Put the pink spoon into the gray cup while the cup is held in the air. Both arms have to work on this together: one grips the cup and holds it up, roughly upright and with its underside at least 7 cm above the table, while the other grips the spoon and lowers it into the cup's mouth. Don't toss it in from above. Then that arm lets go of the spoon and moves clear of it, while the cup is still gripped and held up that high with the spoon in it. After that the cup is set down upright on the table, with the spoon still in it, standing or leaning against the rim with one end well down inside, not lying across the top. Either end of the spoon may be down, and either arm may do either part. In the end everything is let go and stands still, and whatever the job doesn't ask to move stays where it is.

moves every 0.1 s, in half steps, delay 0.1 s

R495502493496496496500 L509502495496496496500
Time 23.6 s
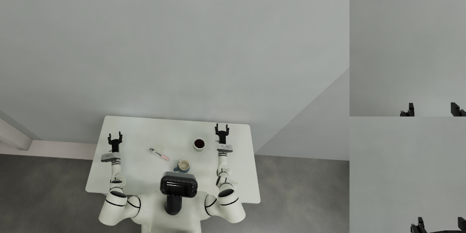C560 R590813412508495600600506492062e572773302 L401820397483499598598487517062e429774295

R490502483489492491500 L521502491493492493500
R486510463478488484500e477546372 L563506485486492484500e649452601
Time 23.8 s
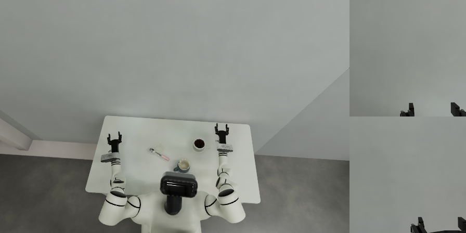C560 R589812412505496600600504495062e571775298 L400820397480499598597486520062e434774295

R494510464484494488500e490526413 L559508489485494492500
R503512457484494486500 L593526487476494481500e591412622
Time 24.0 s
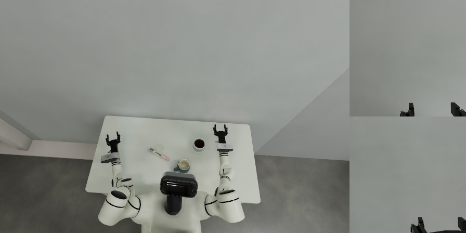C560 R587812410500502600600499500062e569779287 L397817395474499596596487526062e444773300

R480516450474480481500 L640544476466490468500e613386622
R480510436470474471500 L670540470463486460500e629370602
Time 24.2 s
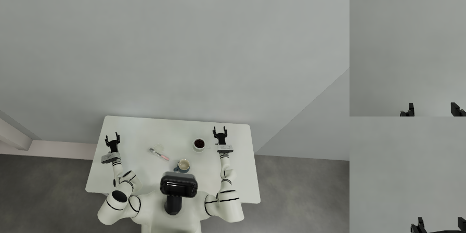C560 R583814406494509599600496506062e571779280 L398818392467505594593486533062e450767309

R496516430470474465495 L684526472465486460500e631366571
R494518432472470465495 L665502479470486469500e608372544
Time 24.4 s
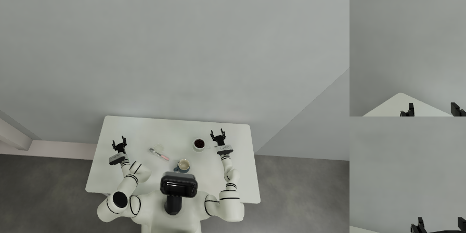C560 R579815400485521597598489517062e580777271 L412824387462523589587477543062e461756317

R490514435474466467491 L623490482475484479492
R487512437474464469493e635396504 L600490480478482480492
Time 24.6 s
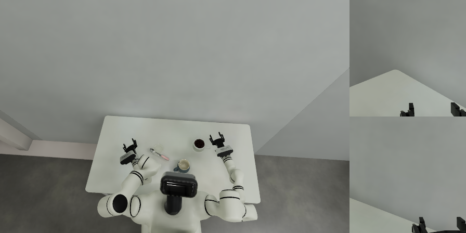C560 R575817393476532592593482531057e592771267 L428826383460538583582474551061e471743321

R481510442478462468491 L600500476477486478490
R478508446478460470494 L598502474477486477494e501426522
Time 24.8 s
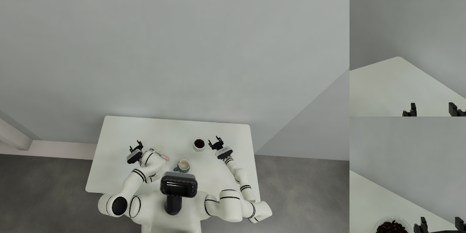C560 R572820386468544584586477545052e605761267 L439827379458549576576474559054e476734323

R470510447479458476492 L595506471477486475493e487434524
R468506451483456476494 L589504471477484473495
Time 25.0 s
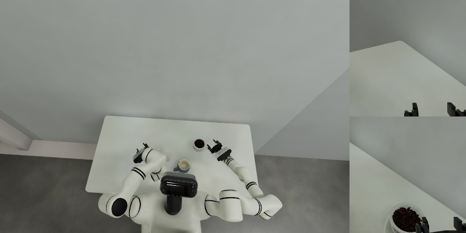C560 R568822379461554575577474559047e613751272 L450829375459560569571474565050e476727325

R460512448484454480491 L589510467474488471493
R456512447484452482494 L591512471476488469495
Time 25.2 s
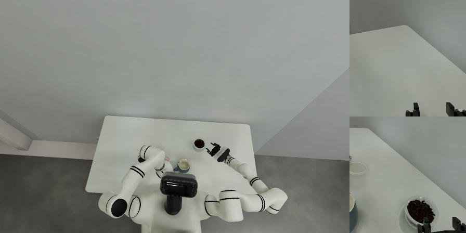C560 R564823373454562564564474572042e617743277 L459831370463570560565474571046e475722326

R456518447482454484491 L585514470474488469495
R454518447484452486494 L585516470474490469500
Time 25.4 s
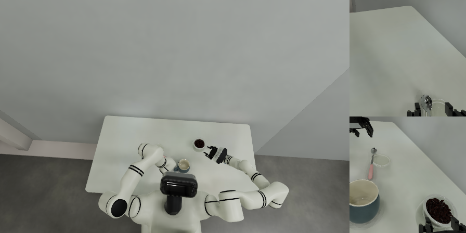C560 R559825367448568551550476583037e619738283 L469832366469580552560474576042e473718328

R450518450485452490500 L577516473476488467500e492470503
R447522446485452492500 L573518471474488467500e492474503
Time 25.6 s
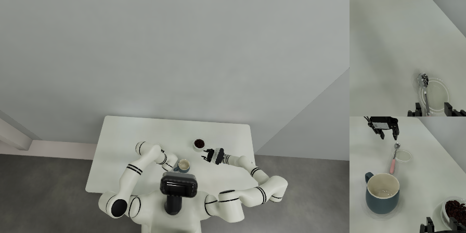C560 R554828361443573537534480592033e618736289 L478835363477588542554475580041e471715329

R448520454487456495500 L570512478478490470500
R453518461488462497500 L556510483483490474500
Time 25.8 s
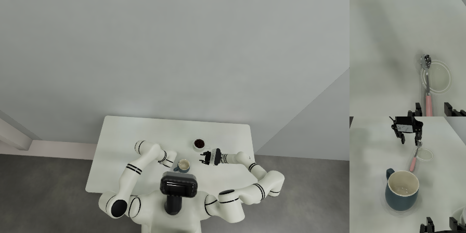C560 R549830355440577523517484597033e616736295 L486836359486593533549477584041e470713329

R464514472492472499500 L531510486486492484500
R474508481496480498500 L521508491490494487500e504492498
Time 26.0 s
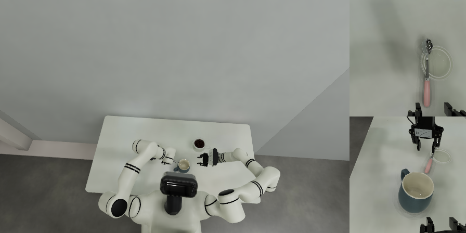C560 R545832352439578513506488599033e614737299 L491837358493596528545478587041e468713330

R487506489498490498500 L508504497495496495500e513488494
R496502496 L510498499
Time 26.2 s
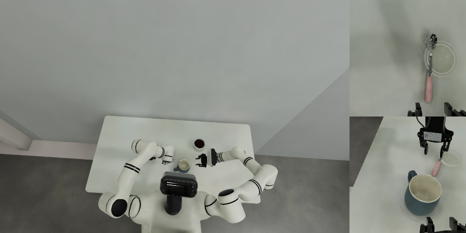C560 R543833350438578509500489599033e613738301 L492838357496597525542480588041e467713330

L506500499
hold
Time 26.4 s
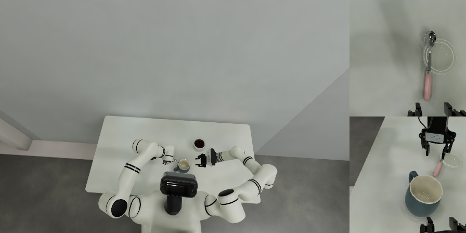C560 R543833350438578508499489599033e612738302 L493838357496597524542479588041e468712330

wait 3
R477498507 L489518513500500500491
R453494516 L481536526500500500491
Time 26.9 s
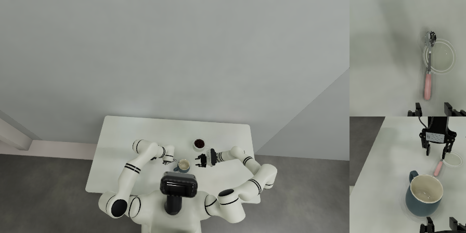C560 R543833350439579508499490599033e612738302 L493839357496597525543479588039e468713330

R426492525 L473558531500500500494
R419498528 L479572531e494570499
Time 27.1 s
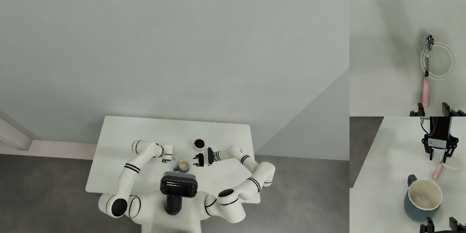C560 R538833352439579508500490600033e610738305 L491843361496597525543479588033e467717330

R418516524 L486564516e501560494
R422534521 L500550502
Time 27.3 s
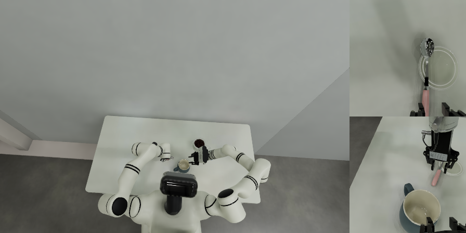C560 R530833354439579508499490599033e606740310 L488849365496597526544478587032e466724330

R447538510 L502534498
R466532504498500502500 L498522496
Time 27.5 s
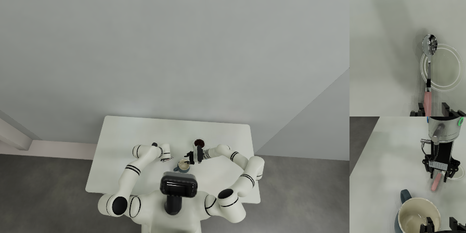C560 R523837356439579508499489599033e602743313 L489853366496597525544479587032e466728329

R486526502 L500512496
R490516499 L500504496
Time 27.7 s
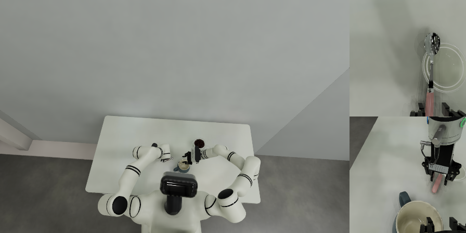C560 R521841356439579507499490599033e599746314 L489855366496597525543479588032e466730329

R492504501
R496500500
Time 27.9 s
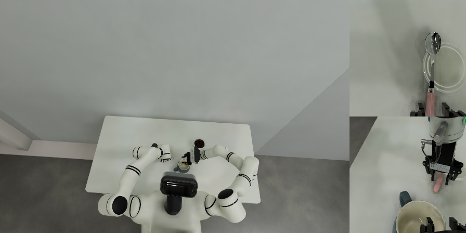C560 R521842356439579507499490599033e598747314 L489855366496597525543479588032e466730329

hold
hold
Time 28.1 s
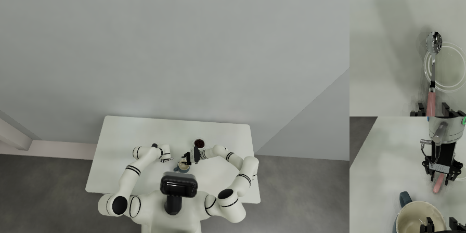C560 R520842356439579507499490599033e598747314 L489855365496597525543479588032e466730329

hold
R498498500500500502467 L498502502
R498498500500500502467 L500506502
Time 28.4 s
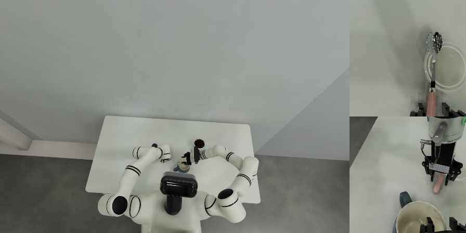C560 R520842356438579507499490599026e598747314 L489855365496597525543479588032e466731329

R500500500500502500480 L500508502
R500500500500500500494 L500508496
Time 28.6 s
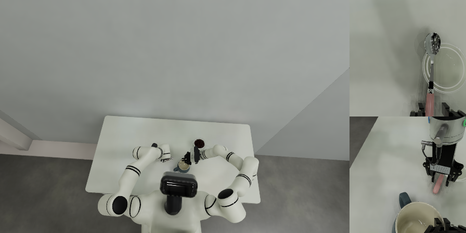C560 R520842356438578507499490599007e598747314 L489856366496597525543479588032e466731329

R502500500500498500493 L500508496
R502500500500500500493 L500508498
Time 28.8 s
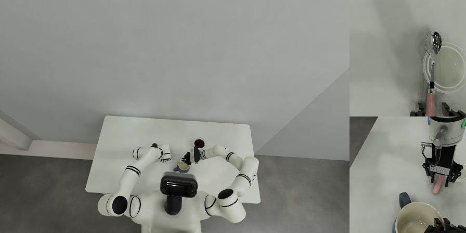C560 R520842356438578507499490599008e598747314 L489856366497597525543479588032e466732329

L500508498
L500508498
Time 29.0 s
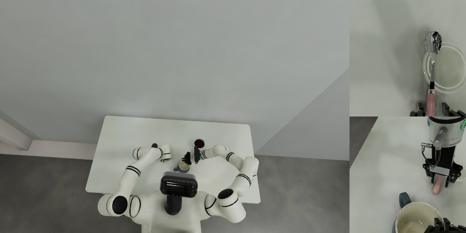C560 R520842356438578507499490599008e598747314 L489857366496597525543479588032e466732329

L500510498
L500510496e509502495
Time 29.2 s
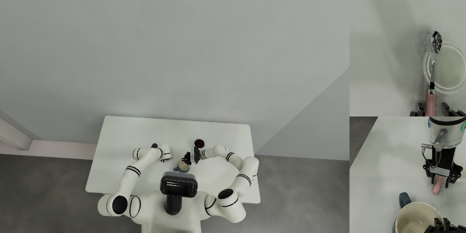C560 R520842356438578507499490599008e598747314 L489857367497597525543479588032e466733328

L500508496e511502495
L508506499
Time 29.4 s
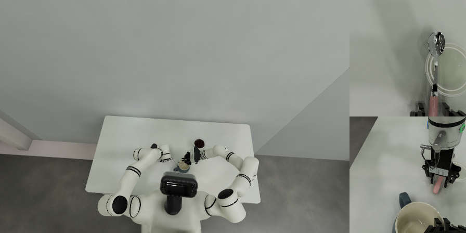C560 R520842356438578507499490599008e598747314 L488858366496597525543479588032e467734328

L504506502
L500508498
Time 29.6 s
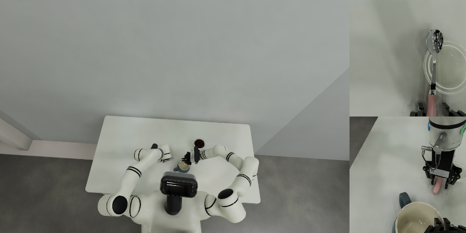C560 R520842356438578507499490599008e598747314 L489858367497597525543479588032e467734328

L500510496
L500500500
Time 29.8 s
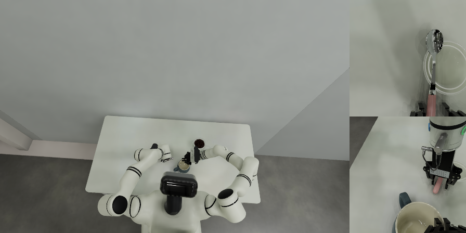C560 R520842356438578507499490599008e598747314 L489859367496597525543479588032e467735327

hold
L500498500
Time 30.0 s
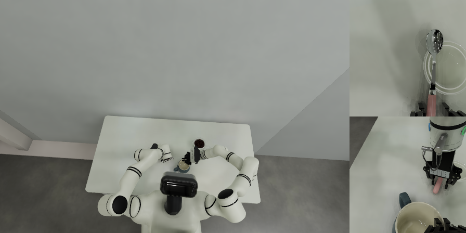C560 R520842356438578507499490599008e598747314 L489858367496597525543479588031e467735327

hold
L500500500500500500468
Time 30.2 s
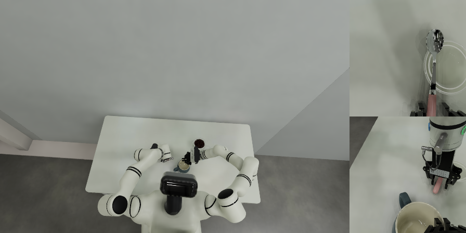C560 R520842356438578507499490599008e598747314 L489858367496597525543479588031e467734327

L500500502500500500468
L500500502500500500481
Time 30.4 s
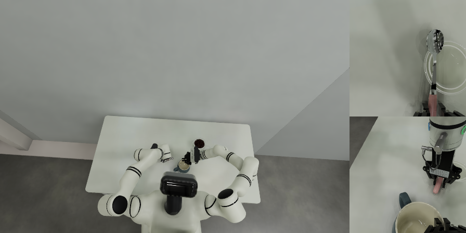C560 R520842356438578507499490599008e598747314 L489858367496597525543479588016e467734328

L500500498500498500487
L500502498500498500487
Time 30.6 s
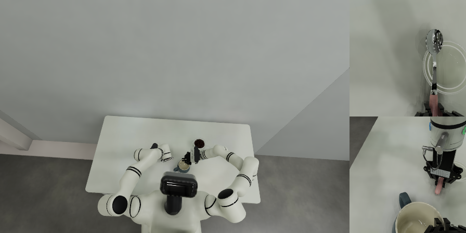C560 R520842356438578507499490599008e598747314 L489858367496597525542479588014e467734327

L500500500500502500487
hold
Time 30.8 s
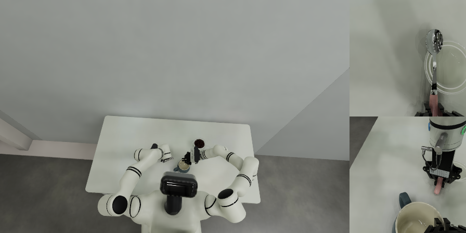C560 R520842356438578507499490599008e598747314 L489858367496597525542479588014e467734327

hold
hold
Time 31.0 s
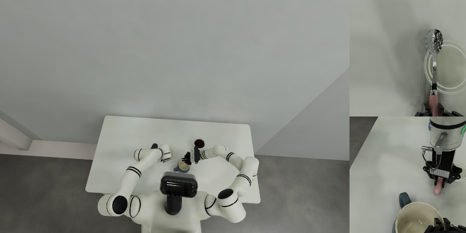C560 R520842356438578507499490599008e598747314 L489858367496597525543479588014e467734328

hold
R500494500 L498482496
R500488500 L497464492
R498474502 L504438496502502484490
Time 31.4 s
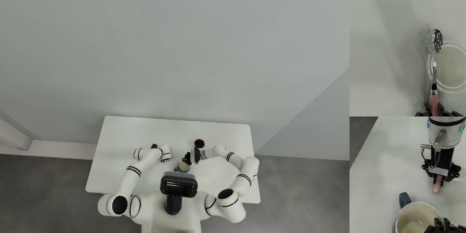C560 R521841356438578507499490600008e599747314 L488857365496597524542480588014e467731328

R496464502 L507424495502502466490
R496454504 L511414489501506460490
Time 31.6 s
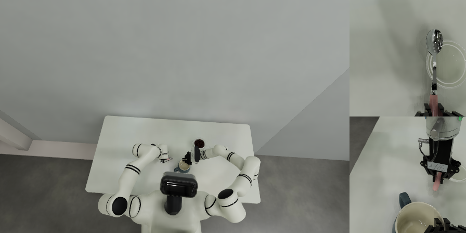C560 R520839356438578507499491600008e600745314 L489851363504597524540476589014e466723330

R499468506 L514430498502504470490
R501466506 L531416486504506463490e542440477
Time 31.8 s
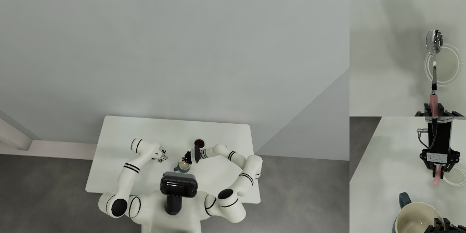C560 R520835356438578507499490600008e601742314 L487844363516596524537472588014e468713330

R498454504 L541396473502504449490
R496444504 L529380476502500445490
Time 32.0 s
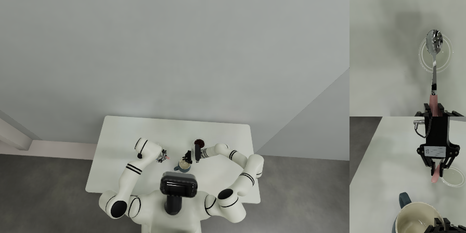C560 R521832356438578507499491600008e602739315 L491835360531592523536466587014e470707328

R499444506 L534376478501498443490
R496442504 L531380472499498444490
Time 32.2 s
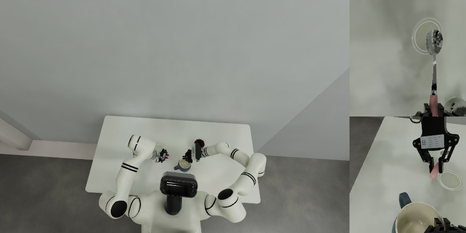C560 R521827356438579507499490600008e604735315 L495823356548584523530459586014e463701330

R496448504 L535384470500500446490
R496456504 L533390470500500446490
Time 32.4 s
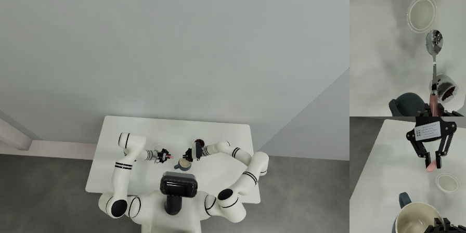C560 R521822356438579507499490600008e605732315 L499811353565573522521454586014e453698331

R498468504 L538398465500500446490
R496476504 L540404463500500446490
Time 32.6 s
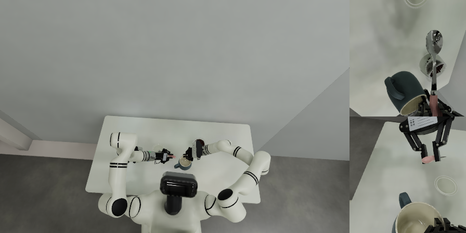C560 R521818356439579507499490599008e606729315 L503800349578559522513451586014e445698332

R496486502 L541416459500500446490
R494490503 L541426457498500448490
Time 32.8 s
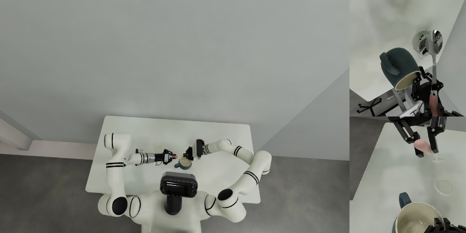C560 R521817356439579507499490599008e606728315 L508789345588542521504449586014e438702333

R494494501 L543444455496502448490
R494494503 L549452454498502446490
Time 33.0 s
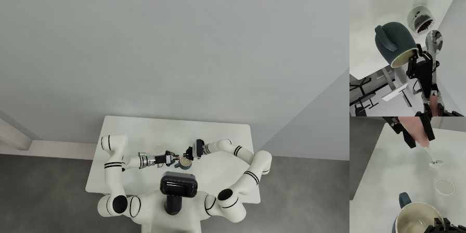C560 R521816356439579507499490599008e606728315 L513782341595525521494449586014e434710333

R494494503 L541476457497502454490
R494494503 L538488459497502460490
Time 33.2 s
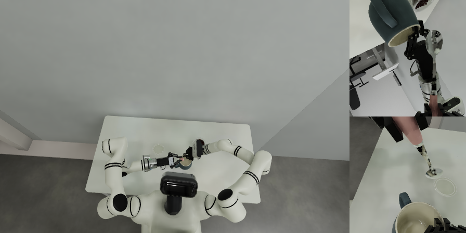C560 R521816356439579507499490599008e606727315 L517777337598507520486451586014e432721333

R496496502 L527498471498502470490
L521502475497502478490
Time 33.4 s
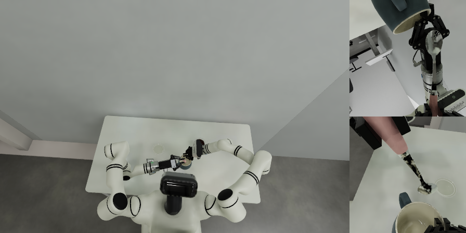C560 R521816356438578507499490599008e606727315 L521776334598494519480453586014e432730332

L511502487497500490490
L505500493
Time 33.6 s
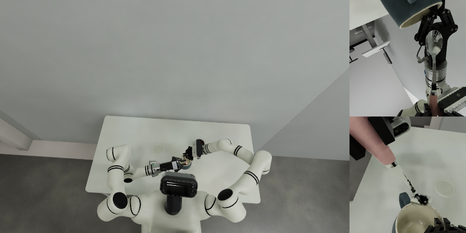C560 R520816356438578507499490599008e606727315 L522776332597488519478455586014e433736331

hold
hold
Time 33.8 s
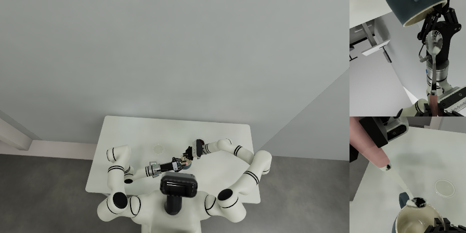C560 R520816356438578507499490599008e606727315 L522776331597488519478456587014e433736331

hold
L502516500
L504532500
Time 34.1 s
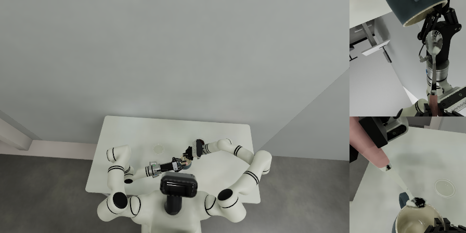C560 R520816356438578507499490599008e606727315 L523777332597488519478455587014e433737330

L504552504
L505566505
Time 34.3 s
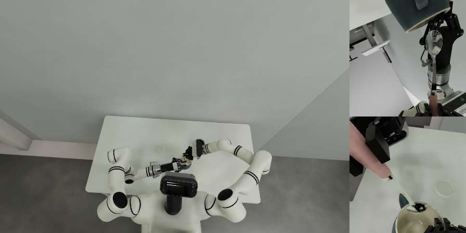C560 R520816356438578507499490599008e606727315 L523780332597488519477455587014e434741329

L505570509
L505568511
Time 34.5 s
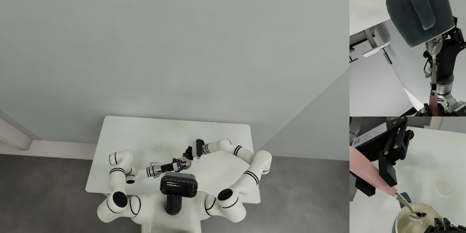C560 R520816356438578507499490599008e606727315 L523787333597488519477455587014e435746326

L505558509
L505548507
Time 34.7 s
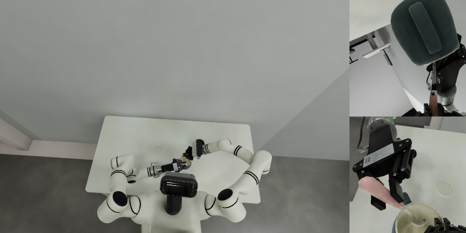C560 R520816356438578507499490599008e606727315 L523794335597488519477456587014e436752323

L505536505
L502526504
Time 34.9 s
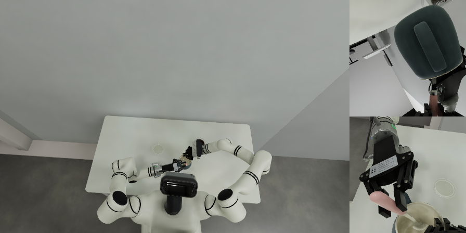C560 R520816356438578507499490599008e606727315 L524798336597488519477456587014e437756320

L502514500
L502508498
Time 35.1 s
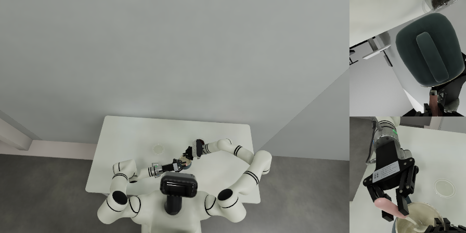C560 R520816356438578507499490599008e606727315 L524800337597488519477456587014e437758318

L500504498
hold
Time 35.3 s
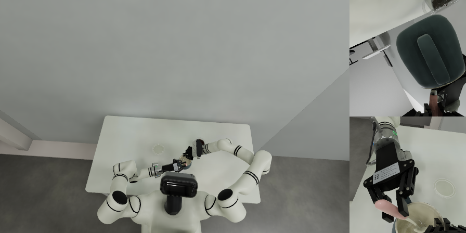C560 R520816356438578507499490599008e606727315 L524801337597488519477456587014e437759318

hold
hold
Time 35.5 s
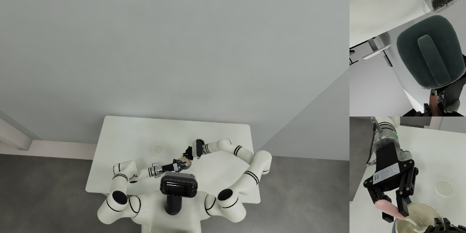C560 R520816356438578507499490599008e606727315 L524801337597488519477456587014e437759318

L500502498500502500523
L500500498500502500523
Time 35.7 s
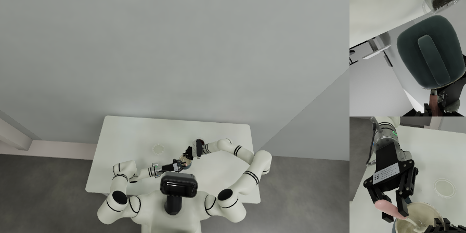C560 R520816356438578507499490599008e606727315 L524801337597488519478456587015e437759318

L502500500502500500518
hold
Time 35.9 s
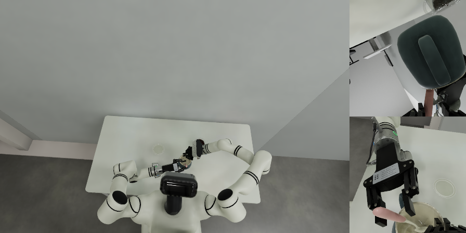C560 R520816356438578507499490599008e606727315 L524801337597488519478456587033e437759318

hold
hold
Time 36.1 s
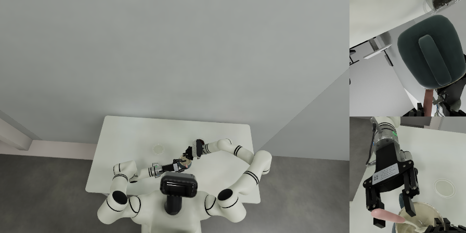C560 R520816356438578507499490599008e606727315 L524801337597488519478455587035e438759318

hold
L484502498
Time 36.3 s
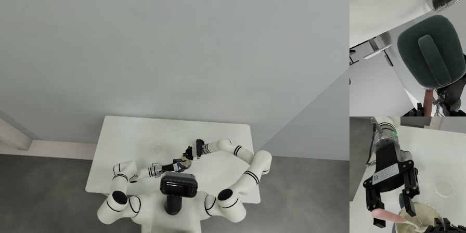C560 R520816356438578507499490599008e606727315 L524801337597488519478455587035e437759318

L467504494
L443504491
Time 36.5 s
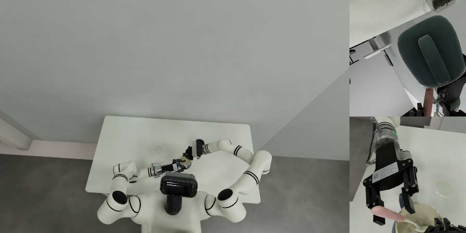C560 R520816356438578507499490599008e606727315 L522801336597487518478455587035e436760317

L424500489
L410492486
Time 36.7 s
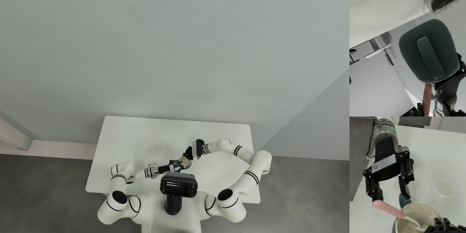C560 R520816356438578507499490599008e606727315 L516801335597487518478455587035e433760316

L406482485
L418470489
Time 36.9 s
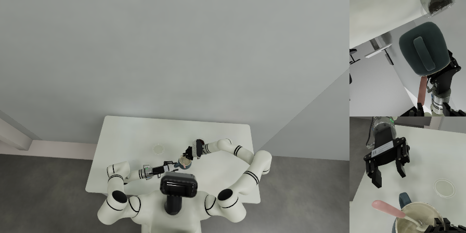C560 R520816356438578507499490599008e606727315 L507800333598487518478455587035e428758316

L431462494
L455466497
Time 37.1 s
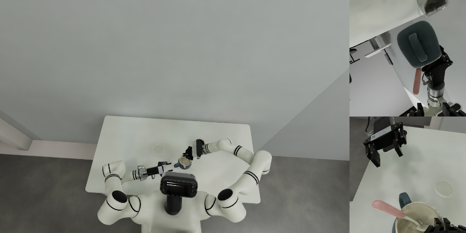C560 R520816356438578507499490599008e606727315 L500797331597487519478456587035e423756317

L472474501
L488484499
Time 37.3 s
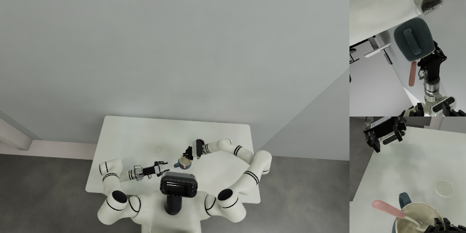C560 R520816356438578507499490599008e606727315 L496794331597487519477456587035e421753318

L496494500
hold
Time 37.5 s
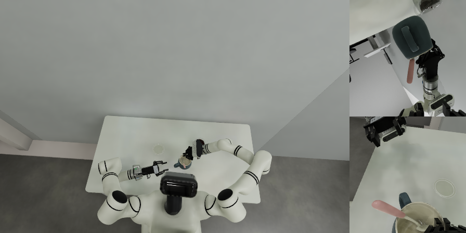C560 R520816356438578507499490599008e606727315 L495792331597487519477455587035e420751319

hold
hold
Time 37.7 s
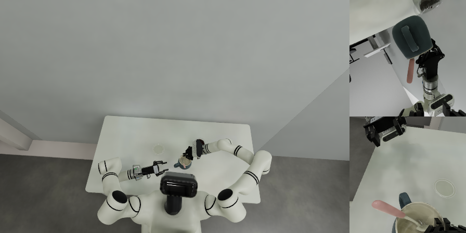C560 R520816356438578507499490599008e606727316 L495792331597487519477455587035e420751319

R500514500
R500528500
R502552498
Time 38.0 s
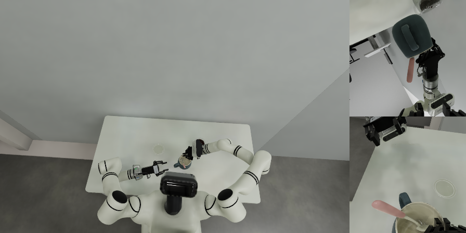C560 R520817357438578507499489599008e606729316 L495792331597487519478455587035e420751319

R502566498
R502572496
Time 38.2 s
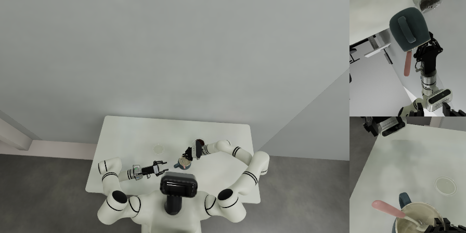C560 R520822357438578508499489599008e605732315 L495792331597487519478455587035e420751319

R499570494
R499566494
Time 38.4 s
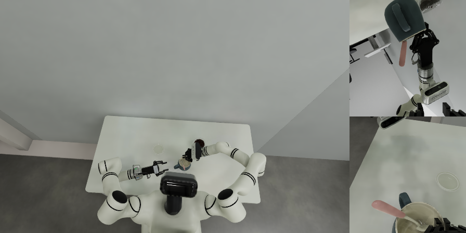C560 R520829357438578508499489599008e603737315 L495792331597487519478455587035e420751319

R497560494
R497546494
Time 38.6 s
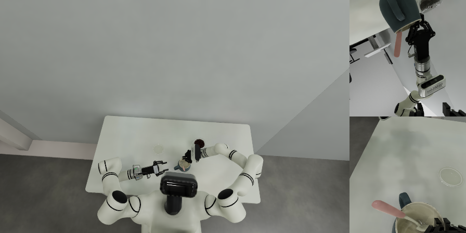C560 R521835357438578508499489599008e601742315 L495792331597487519478455587035e420751319

R497532494
R500520496
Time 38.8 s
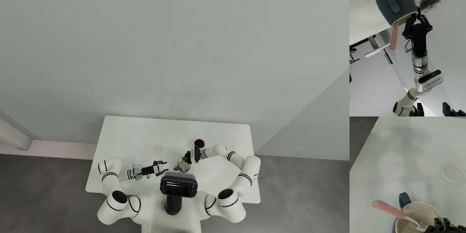C560 R520839357438578508499489599008e599745314 L495792331597487519478455587035e420751319

R499514494
R499508494
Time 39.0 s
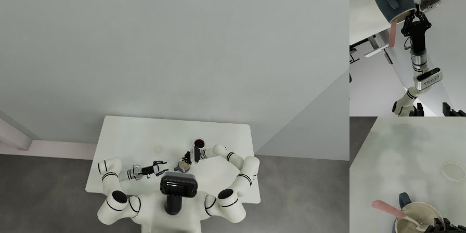C560 R520841357438578508499489599008e599747314 L495792331597487519478455587035e420751319

R500506496
R502504498
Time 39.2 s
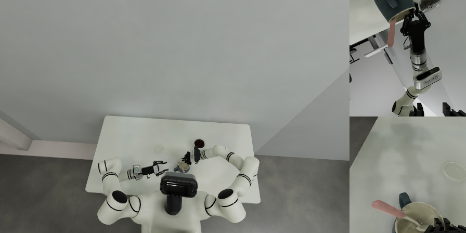C560 R520841357438578508499489599008e598747314 L495792331597487519478455587035e420751319

hold
hold
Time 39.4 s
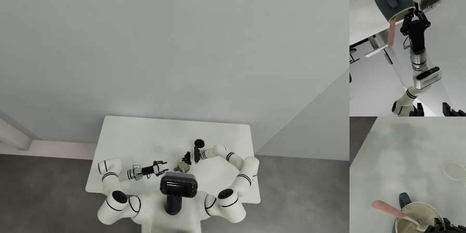C560 R520842357438578508499489599008e598747314 L495792331597487519478455587035e420751319

R500502498
R500502498500500500517
R500502498500500500517
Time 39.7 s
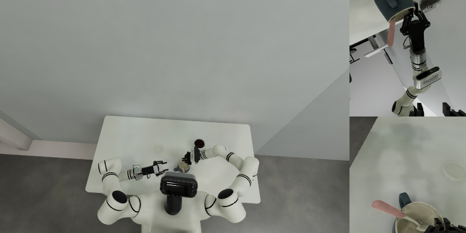C560 R520842357438578508499490599009e598747314 L495792331597487519478455587035e420751319

R500502498500500500514
hold
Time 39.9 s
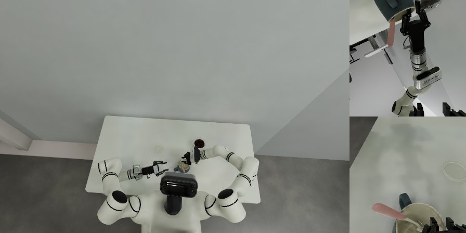C560 R520842356438578507499490599022e598747314 L495792331597487519478455587035e420751319

hold
hold
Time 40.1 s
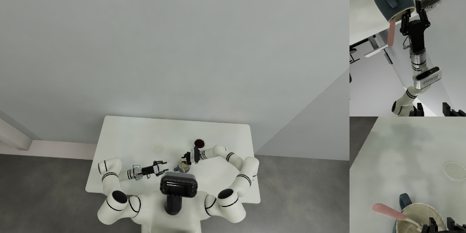C560 R520842356438578508499490599024e598747314 L495792331597487519478455587035e420751319

hold
R510484499
R520468498
R542446497
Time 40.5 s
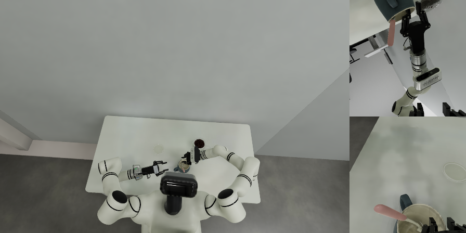C560 R521840356438578507499490599024e600746313 L495792331597487519478455587035e420751319

R556428495
R568430496
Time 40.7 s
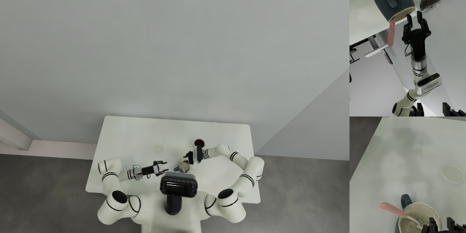C560 R524833355437578507499490599024e604742312 L495792331597487519478455587035e420751319

R572440496
R560460495
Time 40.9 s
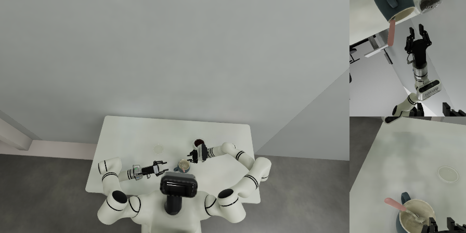C560 R531826355437578508499489599024e608736309 L495792331597487519478455587035e420751319

R542474495
R520488496
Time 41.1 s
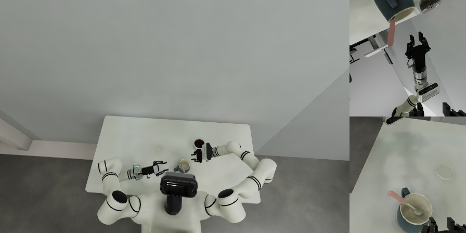C560 R536823355438578508499489599024e611733307 L495792331597487519478455587035e420751319

R508496497
hold
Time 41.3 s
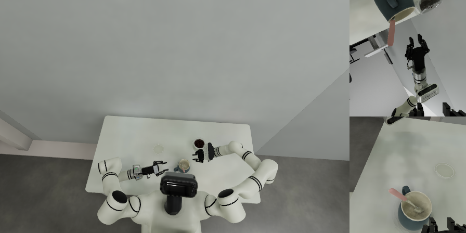C560 R537822354438578508499490599024e612732306 L495792331597487519478455587035e420751319

hold
hold
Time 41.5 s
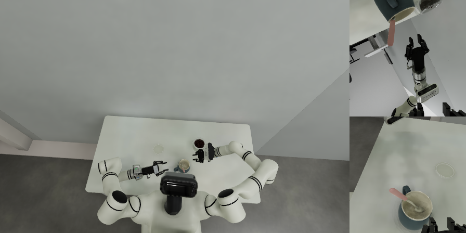C560 R538822354438578508499490599024e612732306 L495792331597487519478455587035e420751319

hold
hold
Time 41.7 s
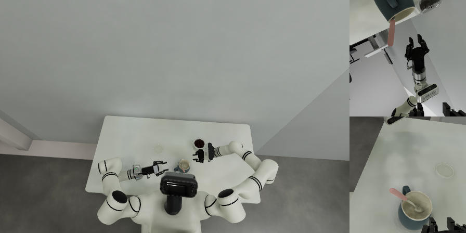C560 R538822354438578508499490599024e612732306 L495792331597487519478455587035e420751319

hold
hold
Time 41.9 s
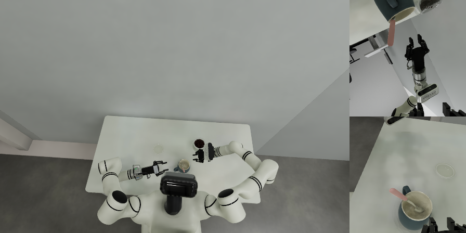C560 R538822354438578508499490599024e612732306 L495792331597487519478455587035e420751319

hold
hold
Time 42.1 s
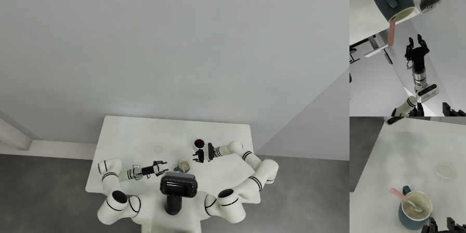C560 R538822354438578508499490599024e612732306 L495792331597487519478455587035e420751319

hold
hold
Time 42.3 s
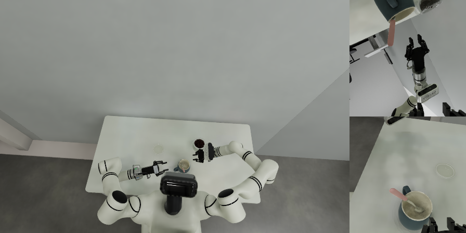C560 R538822354438578508499490599024e612732306 L495792331597487519478455587035e420751319

hold
hold
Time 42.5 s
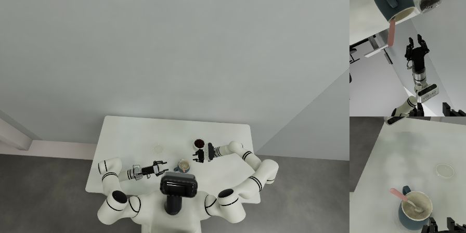C560 R538822354438578508499490599024e612732306 L495792331597487519478455587035e420751319

done
